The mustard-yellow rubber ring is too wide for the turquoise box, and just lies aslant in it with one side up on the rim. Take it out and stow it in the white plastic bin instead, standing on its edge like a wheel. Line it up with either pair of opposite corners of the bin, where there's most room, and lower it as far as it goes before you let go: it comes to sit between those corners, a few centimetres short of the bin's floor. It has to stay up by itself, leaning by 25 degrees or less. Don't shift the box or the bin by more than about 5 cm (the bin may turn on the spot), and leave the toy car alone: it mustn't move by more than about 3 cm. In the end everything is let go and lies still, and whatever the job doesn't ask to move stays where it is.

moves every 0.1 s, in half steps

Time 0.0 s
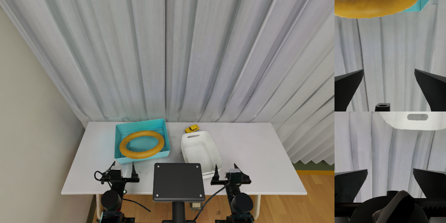C550 R572687322498510599400506498084 L450685326500509600400498501085

L506502502494504506491
L514504504488506511491
L523508508478512519495
L527510513472514525500
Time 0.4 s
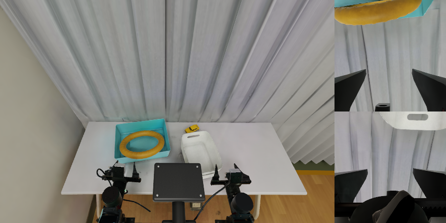C550 R572687322498510599400506498084 L453687327504519598401492506077

L526514515469516530500
L528514516470518531500
L528514516470518531500
L528514516470518531500
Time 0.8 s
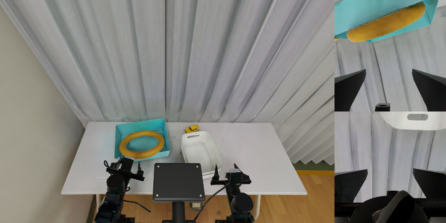C550 R572687322498510599400506498084 L458690330510540591405477520077

L527516518470518531500
L527518518470518531500
L526518519470518531500
L526518519470518528500
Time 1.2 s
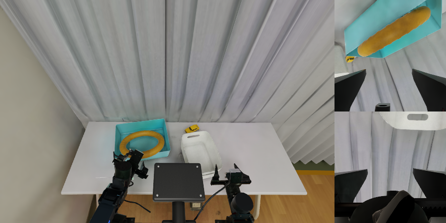C550 R572687322498510599400506498084 L463693334510559580413465536077

L526520519470520528500
L527520518470520531500
L527520518470520531500
L524522518470520531500
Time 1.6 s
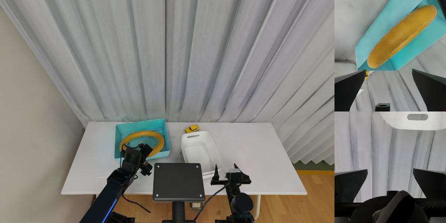C550 R572687322498510599400506498084 L468697338507575566426459553077

L524524518470520531500
L523524515469520530500
L523524515470520531500
L522526514470518531500
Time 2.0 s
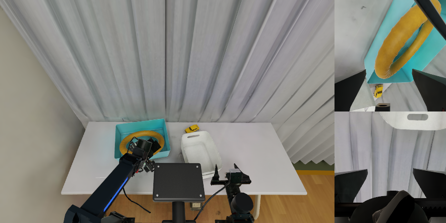C550 R572687322498510599400506498084 L472701342499586551441458569077

L519526510470518531500
L514524507472516527500
L511518502478514522500
L507518500482512520500
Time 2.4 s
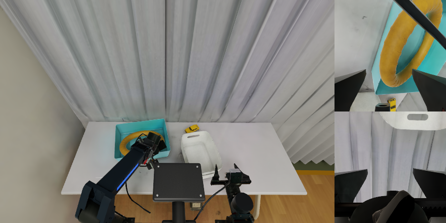C550 R572687322498510599400506498084 L475704344489592539454461579077

L507516500483510518500
L506518502482510520500
L504516501485508516500
L502516497483508518500
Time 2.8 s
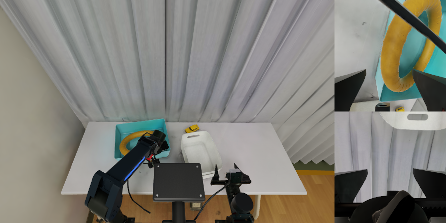C550 R572687322498510599400506498084 L476707346481593532462463585077

L501516496482510520500
L499512494486508514500
L497508493492504509500
L499504494495502504500
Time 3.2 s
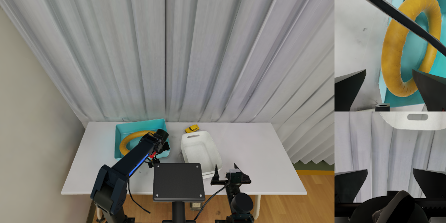C550 R572687322498510599400506498084 L476708346476593528467465588077

L502506494
L502506494
L502506494
L502506494
L502506494
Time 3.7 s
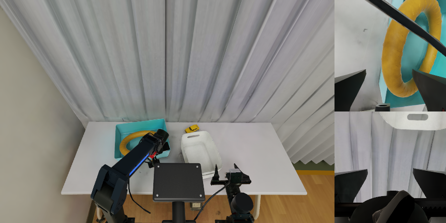C550 R572687322498510599400506498084 L476708345475593527467466588077

L502504497
hold
hold
hold
L497522505
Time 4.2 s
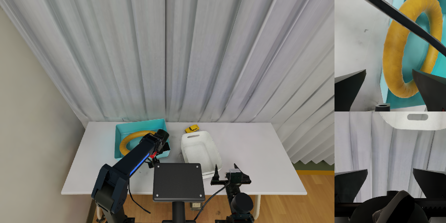C550 R572687322498510599400506498084 L476709345475593526468466589077

L491542511
L486554514
L486550517
L492538516
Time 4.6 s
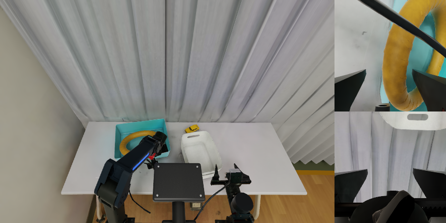C550 R572687322498510599400506498084 L474717347474593525468467589077

L494528513
L497514508501500498460
L498508503501500498460
L499504502501500498460
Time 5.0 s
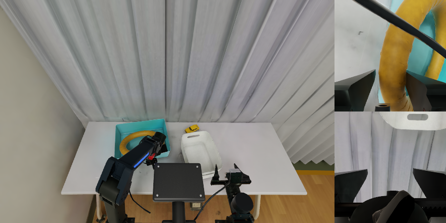C550 R572687322498510599400506498084 L473720349474593527468465588041

L501504498499500497460
L502504494497500498464
L502504494497500498465
L502504494497500498465
L504490498498496492490
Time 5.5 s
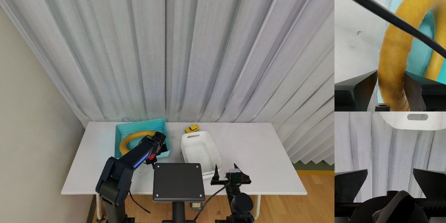C550 R572687322498510599400506498084 L473719349474593527468465588037

L506476499499492487490
L511454505502484479490
L515436510505480477490
L517420518509472472490
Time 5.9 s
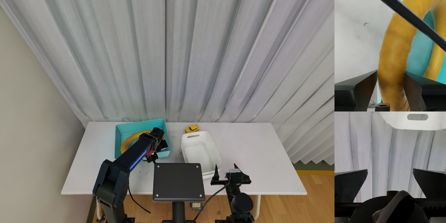C550 R572687322498510599400506498084 L476712350484596525457471585036

L517412521513468470490
L522418510506468466466
L528420504503468463470
L532422506503468463473
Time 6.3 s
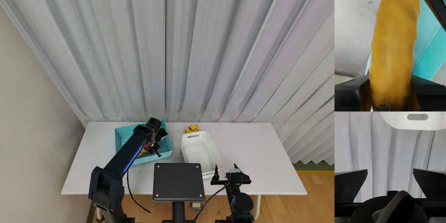C550 R572687322498510599400506498084 L479698352496596527439476576028

L533424505503468463473
L534424503501468462473
L536426504499466461476
L539428502499466461476
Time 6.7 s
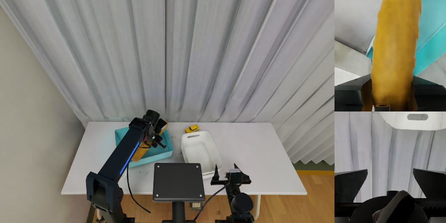C550 R572687322498510599400506498084 L485684354513595528421493561025

L542430501496468462476
L542432501495468461490
L544434503495470461490
L542438506493468464490
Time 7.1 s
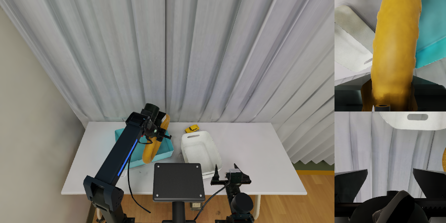C550 R572687322498510599400506498084 L493672353529592528411515544025

L539438509493468464490
L542440509491470466490
L544442510490470465490
L546444511490472465490
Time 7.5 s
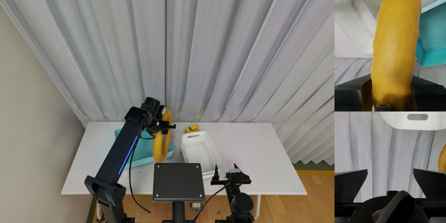C550 R572687322498510599400506498084 L500662354541586528410535525025

L544444510488472463490
L544446513487472465490
L546448514485472464490
L546454514484472466490
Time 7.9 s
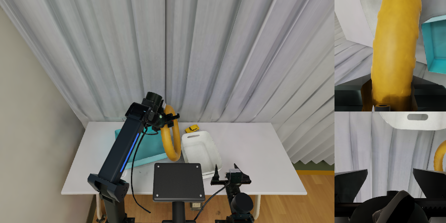C550 R572687322498510599400506498084 L507654356553580528416554504025

L545456515483474465490
L546458518483474465490
L546460521482474466490
L548464522480474468490
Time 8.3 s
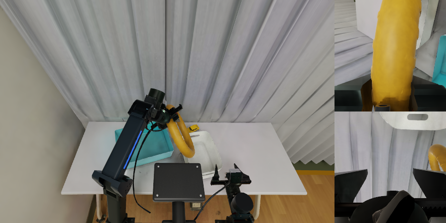C550 R572687322498510599400506498084 L515650358562574527428567482025

L548468525479476467490
L548478525478476469490
L547484526478476469490
L549490527474478471490
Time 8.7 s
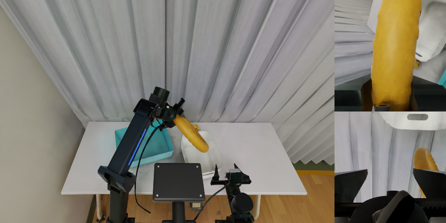C550 R572687322498510599400506498084 L522649361569568525445572459025

L550496530474478471490
L547510531470480473490
L547514531470480476490
L546520528468482476490
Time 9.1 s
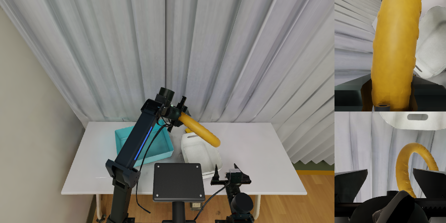C550 R572687322498510599400506498084 L530654366574564521461567437025

L544520524469484477490
L532506516482490481490
L529506514486492486490
L527506513487492487490
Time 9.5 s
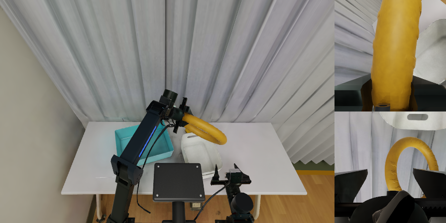C550 R572687322498510599400506498084 L534659368577561518471558424025

L527508510486494486490
L523504508487496487490
L518498509493498488490
L517496507495498489490
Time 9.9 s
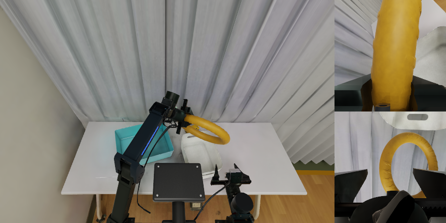C550 R572687322498510599400506498084 L537663369578560515476552418025

L517496507497498491490
L518498505495498489490
L518500505492498490490
L517498507495500489490
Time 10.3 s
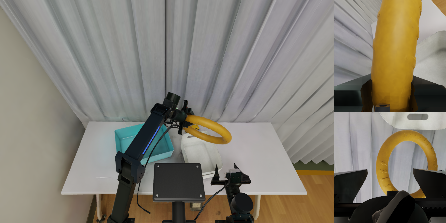C550 R572687322498510599400506498084 L539665370580559514480547414025

L514492504498500492490
L509486504503502492490
L509484501504502493490
L508486503504502493490
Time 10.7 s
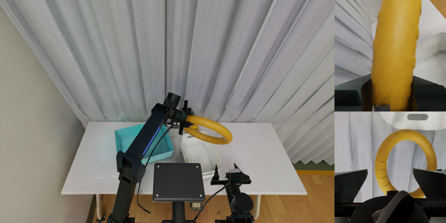C550 R572687322498510599400506498084 L539665370580558514481546413025

L508486503506502494490
L506484502506502494490
L506484502506502494490
L506482502506502494490
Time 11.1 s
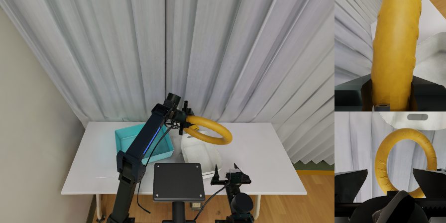C550 R572687322498510599400506498084 L540666370580559513481545413025

L506480502506502494490
L506480502506502494490
L506480502506502494490
L506480502506502494490
L506482502506502494490
L506484502504502493490
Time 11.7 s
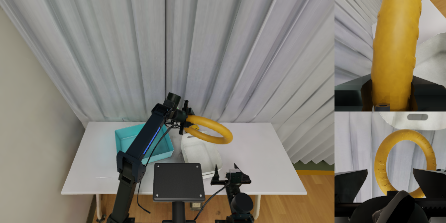C550 R572687322498510599400506498084 L540665370581558514481547414025

L504488501
L503492499
L500494500
L500492500
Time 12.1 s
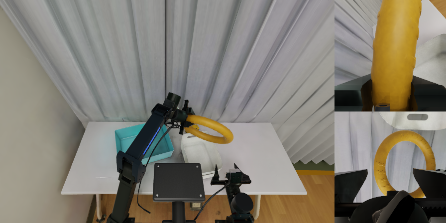C550 R572687322498510599400506498084 L540665370581557514482547414025

L500492500
L500492500
L500492500
L500492500
L500492500
L500494500
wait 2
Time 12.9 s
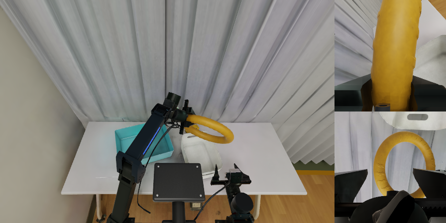C550 R572687322498510599400506498084 L540664370582556514482548414025

hold
R496488502497496493492
R492474504494492487492
R485454512488486478495
R481444518485482471500
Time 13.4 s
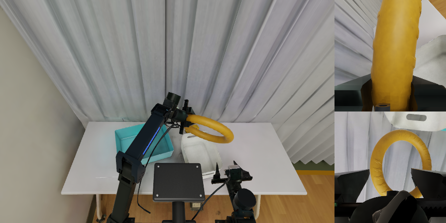C550 R571681323494516599401515492077 L540664370582556514482548414025

R481442526485480468500
R483446529484478466500
R484448532484478466500
R485448533484476466500
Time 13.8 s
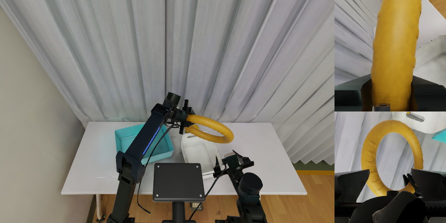C550 R568670329486527595408533477077 L540664370582556514482548414025

R489450536486476467500
R487452537485476468500
R487456537485476468500
R490458537485474468500
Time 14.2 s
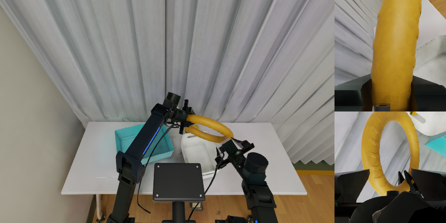C550 R567660336480537591419546463077 L540664370582556514482548414025

R493462536487474470500
R491464535487472470500
R492472531487472470500
R492480526484472470500
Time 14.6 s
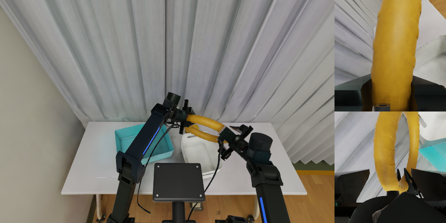C550 R566651344474550583439558446077 L540664370582556514482548414025

R492494516485476476500
R492504509486480481500
R493508500491486489500
R494506498495492497500
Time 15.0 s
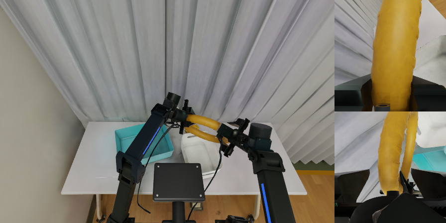C550 R566651346472558577451560437077 L540664370582556514482548414025

R495502497
R496500499
hold
hold
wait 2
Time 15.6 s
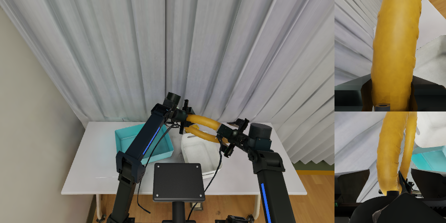C550 R566651346471558576452560436077 L540664370582556514482548414025

hold
hold
hold
hold
R492510516
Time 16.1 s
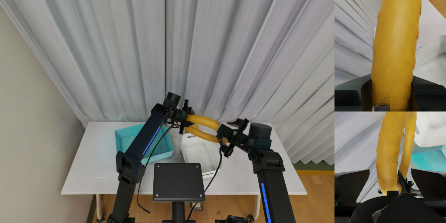C550 R565651346470558576452559435077 L540664370582556514482548414025

R486518529
R488518533
R494518527
R495516523
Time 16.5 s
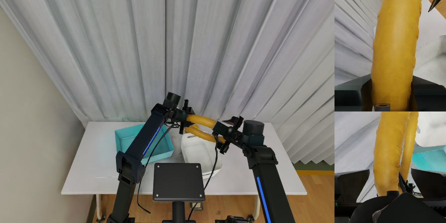C550 R563654351470559575452559435077 L540664370582556514482548414025

R497514519
R498514518
R500512514
R498512513
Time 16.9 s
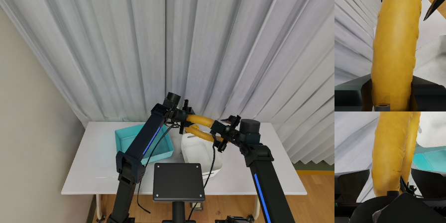C550 R562656354470558575452559435077 L540664370582556514482548414025

R498512513
R497512515
R501510510500504500460
R501506506500504500460
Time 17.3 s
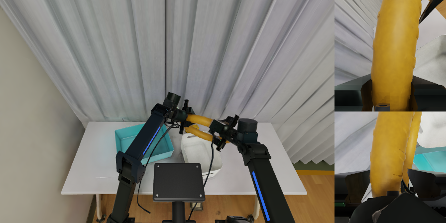C550 R561657356470558575452559435054 L540664370582556514482548414025

R502504504501502498460
R503502502501502498460
R497506498497500501468
R495508497496498499472
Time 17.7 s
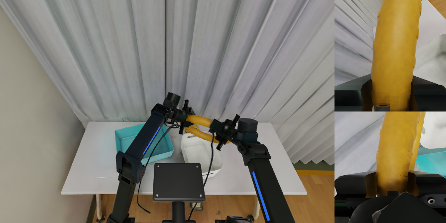C550 R562657356471558577451560437029 L540664370582556514481549415025

R495508497496498499472
R496508495497498501472
R496508495
R495508497
R495508497
R495508497
R495508497
R495508497
R495508497
R495508497
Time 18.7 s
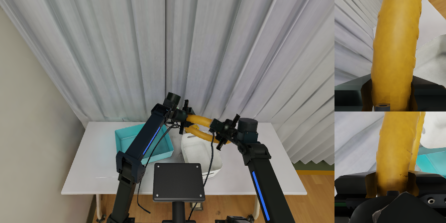C550 R562657357472558577451560437029 L540664370582556514481548415025

R495508497
R496508495
R496508495
R496506495
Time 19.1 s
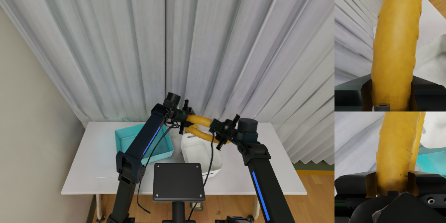C550 R562657357472557577450560437029 L540664370582556514481548415025

R496506495
R496506495
R496508495
R496508495
R496506495
R496506495
R496506495
R496508495
R496506495
R496506495
R496508495
R496506495 L502500501500500500540
R496506495 L502500501500500500540
R495506497 L500502500502502501540
L501508496502504504525
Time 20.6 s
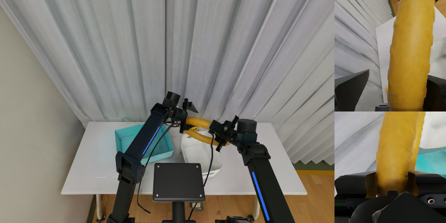C550 R561659355470560574451557434029 L540662371583554515484548414069

R501492506 L502512494502504504511
R503490507 L502518494501504506500
R504488508506502499490 L500520493501504506500
R504488508506502499490 L500520493500506507500
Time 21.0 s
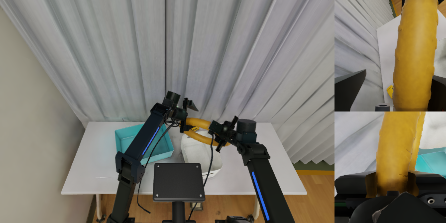C550 R561659355470560574452557434029 L540661371583554516485549414076

R504488508506502499490 L500520493500504507500
R504488508506502499490 L474504488500504507500
R506490506 L449490486500504507500
R506490506 L432476484501504506500
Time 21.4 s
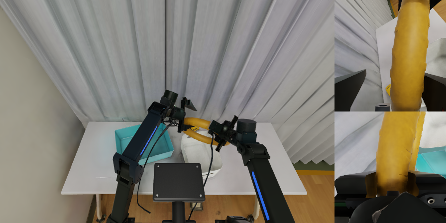C550 R560659355469560574452557434029 L538659370583554515484548414076

R507492504 L426472485501504506500
R509496504502506497490 L432476486503504507500
R510494499498508496490 L428486482503504507500
R509490497495510497490 L422496480503502509500
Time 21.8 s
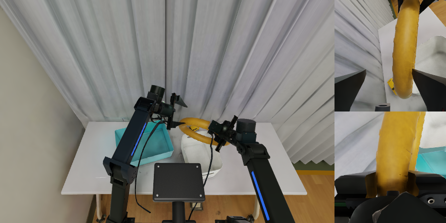C550 R560659355470561573452557433029 L523649368583553516485550414077

R505480496496512499490 L422502473500504507500
R503472502501510503490 L452516475497506508500
R503474502498514503490 L451526473497506508500
R504478501494516501490 L442532469497508508500
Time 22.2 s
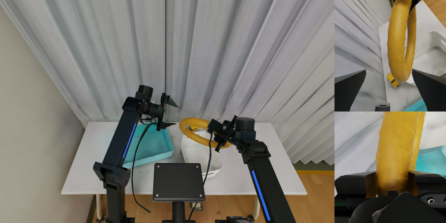C550 R560658353474565571449553432029 L512647365583553517485550415077

R504478498494518501490 L430530468497506508500
R506480499496516502490 L444528473497506508500
R507484500492518502490 L460530474496506507500
R507488500490520501490 L466532475497506505500
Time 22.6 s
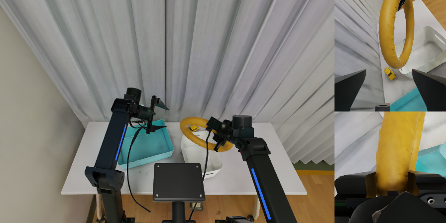C550 R560657352479571567444548432029 L502649361583553517485550415077

R507490500492520502490 L469530477497506505500
R507490500494518501490 L475528479497506505500
R507488504497514501490 L482526481497506505500
R506486506500510500490 L489524483497506505500
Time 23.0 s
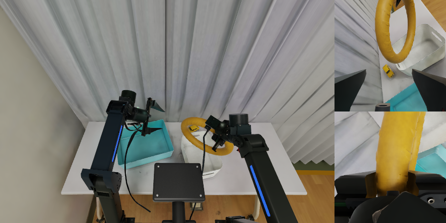C550 R560657350484576563440543433029 L497650360583553517485550415077

R503488502493518500490 L494522487497506505500
R502490497486526500490 L499522487497506505500
R503492495486526500490 L499520487496506507500
R504494493488524500490 L499520487496506507500
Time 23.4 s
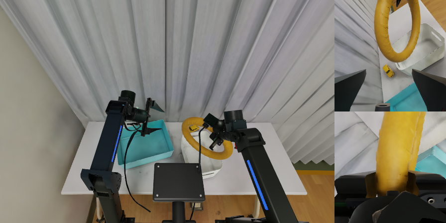C550 R559657349490581557434538435029 L497650360583553517485551415077

R503494495488524500490 L499522487497506505500
R504492501494518501490 L499524490494506506500
R508490503500512500490 L499522490495506504500
R508488506506508499490 L499522490497504505500
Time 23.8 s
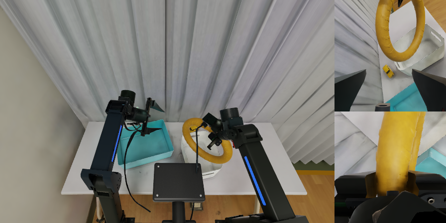C550 R558658347495586551429533437029 L497650359583553517485550415077

R508486510506506499490 L499524490496504507500
R506486509507506500490 L499520490497504505500
R506488509507506500490 L499520490496504507500
R506488509507506500490 L499522490496504507500
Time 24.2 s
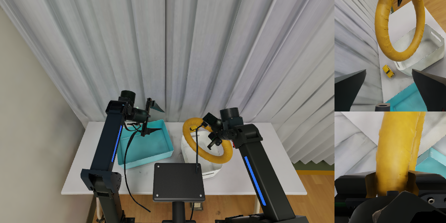C550 R558658347495586551429533438029 L497650360583553517485551415077

R505490511507504500490 L498522489496504507500
R505490511506504499490 L498522489496504507500
R505488511506504499490 L499522490496504507500
R506488509507504500490 L499522490496504507500
R506488509507504500490 L499522490496504507500
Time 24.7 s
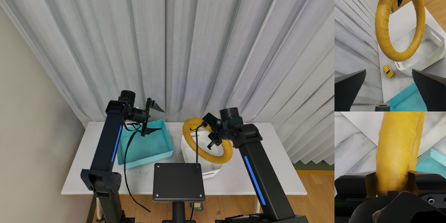C550 R558658347495586551429533438029 L497650360583553517485551415077

R506488509507504500490 L499522490496504507500
R505488511507504500490 L499522490496504507500
R505488511507504500490 L498520492497504505500
R505488511507504500490 L499514494
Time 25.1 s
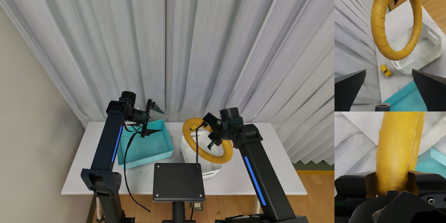C550 R558658347495586551429533438029 L497652358582555515483549415077

R505490511506504499490 L499508497
R505488511507504500490 L498506499
R506490509506504499490 L498506499
R506490509506504499490 L498506499
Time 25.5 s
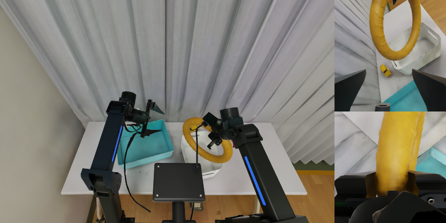C550 R558657347495585552429534438029 L497652358582555515482549415077

R506490506506504499490 L501506498
R506492506504504501490 L500504500
R504492508504504501490 L498504499
R504492508504504501490 L498504499
R503492507504504501490 L498504499
R503492507504504501490 L498504499
R504498508504504501490 L500504500
R506504506506504499490 L500504500
R506504506506504499490 L500504500
R506504506504504501490 L500504500
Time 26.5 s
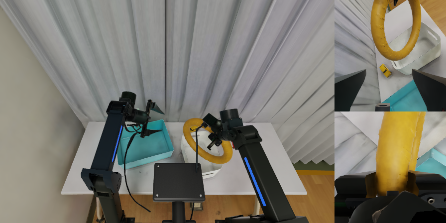C550 R559659347496585552429534438029 L497652358582555515482549415077

R504506508504504501490 L500504500
R504506508504504501490 L500504500
R504506508504506501490 L500504500
R504504508504506501490 L500504500
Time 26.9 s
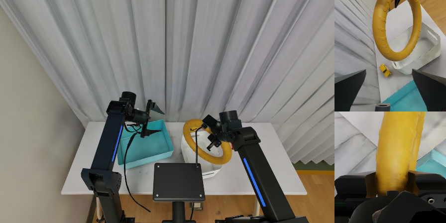C550 R559661347496585552428534439029 L497652358582555515482549415077

R506504506506504499490
R507506507506504499490
R506506509506504499490
R506504509506504499490
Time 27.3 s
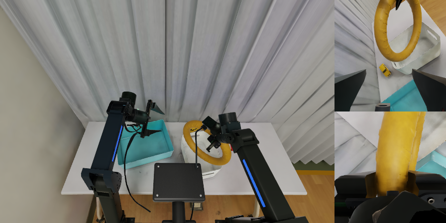C550 R559664347496585552428534439029 L497653358582556514482549415077

R507504507506504499490
R507506507504506501490
R506504509504506501490
R506506509506504499490
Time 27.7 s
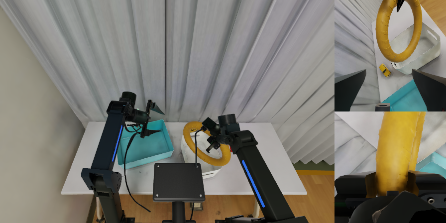C550 R559666347496586552428533440029 L497653358582556514482549415077

R506506506506504499490
R506504506506504499490
R504504508506504499490
R504506508506504499490
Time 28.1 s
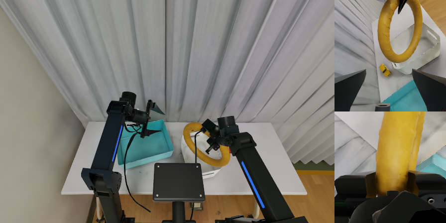C550 R560669347497585552428534440029 L497653358582556514482549415077

R504506508
R504504508
R504504508504504501490
R503504507504504501490
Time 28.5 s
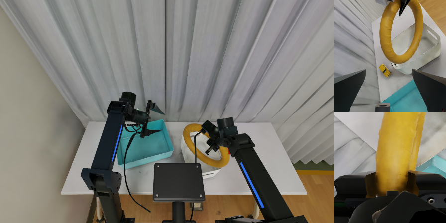C550 R560672347497586552428534440029 L497653358582556514482549415077

R503506507504504501490
R503506507504504501490
R503504507504504501490
R503504507506502499490
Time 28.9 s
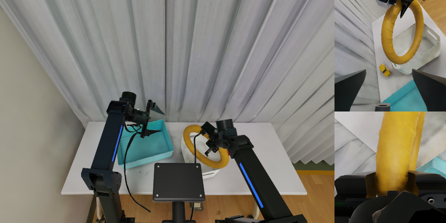C550 R560674347497586552427534440029 L497653358582556514482549415077

R503506507506502499490
R503506507
R504508508
R506508506
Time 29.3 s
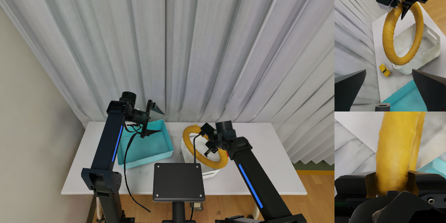C550 R560677348497585552427534440029 L497653358582556514482549415077

R504508505
R505508503
R505510503
R506510502
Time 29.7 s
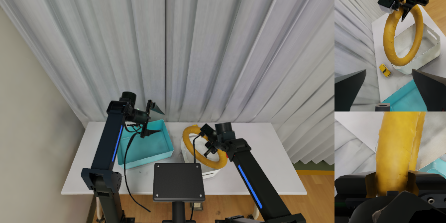C550 R559678348497584553428535440029 L497653358582556514482549415077

R506512502
R506516502
R507516500
R507516500
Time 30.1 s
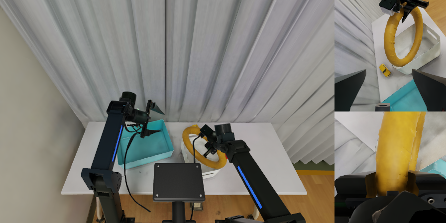C550 R559680348496584555428535441029 L497653358582556514482549415077

R507520497
R500500500500500500490
R500500500
hold
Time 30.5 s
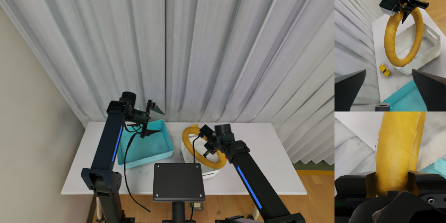C550 R559680349496583555428536441029 L497653358582556514482549415077

R503502499
R504500498
R504500498
R504500498501502498540
R506500499501502498540
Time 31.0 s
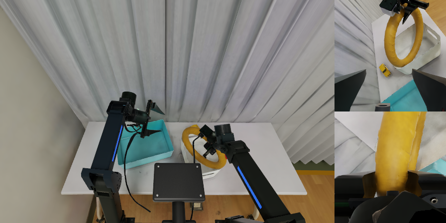C550 R559680349495583555428536441043 L497653358582556514482549415077

R504500501501502498540
R504502501498502499523
R504504501498502499508
R504504501
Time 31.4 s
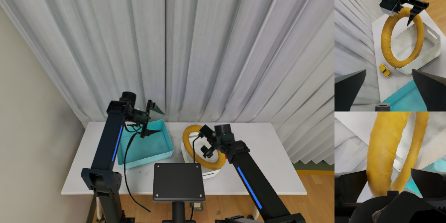C550 R559680349495583555428536441076 L497653358582556514482549415077

R504502501
R504500501
R504500501
R505480484
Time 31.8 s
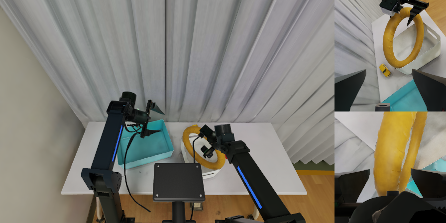C550 R559680349495583555428536441076 L497653358582556514482549415077

R505458470
R506434458
R506428454
R508424452
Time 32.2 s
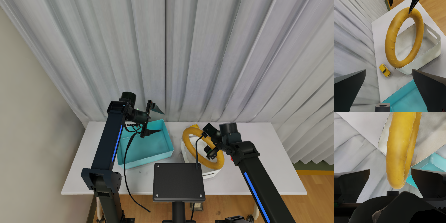C550 R559667342495582556428536441076 L497653358582556514482549415077

R506420454
R505452470
R507486483
R504504493
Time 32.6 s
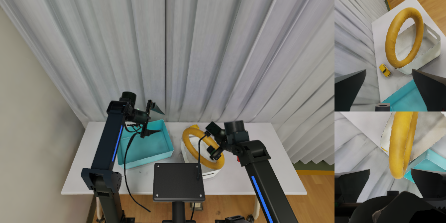C550 R560659337495583556428536440076 L497653358582556514482549415077

R504504498
R506500499
R506500499
R504500498
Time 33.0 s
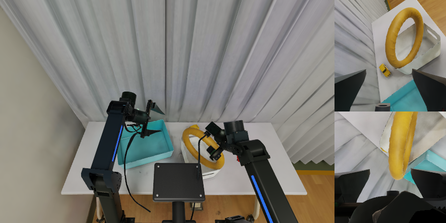C550 R560659337495583555428536440076 L497653358582556514482549415077

R503500499
R504500501
R504500501
R504500498
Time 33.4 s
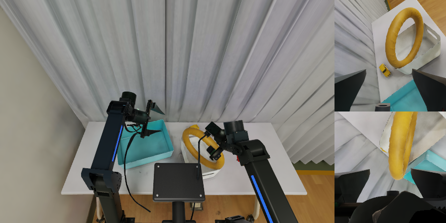C550 R560659337495583555428536440076 L497653358582556514482549415077

R504500498
R506500499
R504500501
R504500501
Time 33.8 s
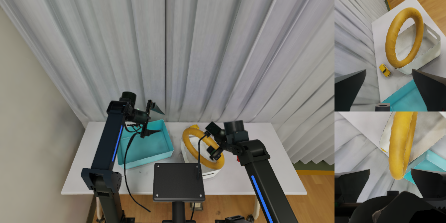C550 R560659337495583555428536440076 L497653358582556514482549415077

R504500498
R504500498
R504500498
R504500501
R504500501
R503500499
R504500498
R504500498
R506500499
R504500501
R504500501
R503500499
R504500498
R504500498
R506500499
R504500501
R504500501
R504500501
R504500498
R504500498
R506500499
done
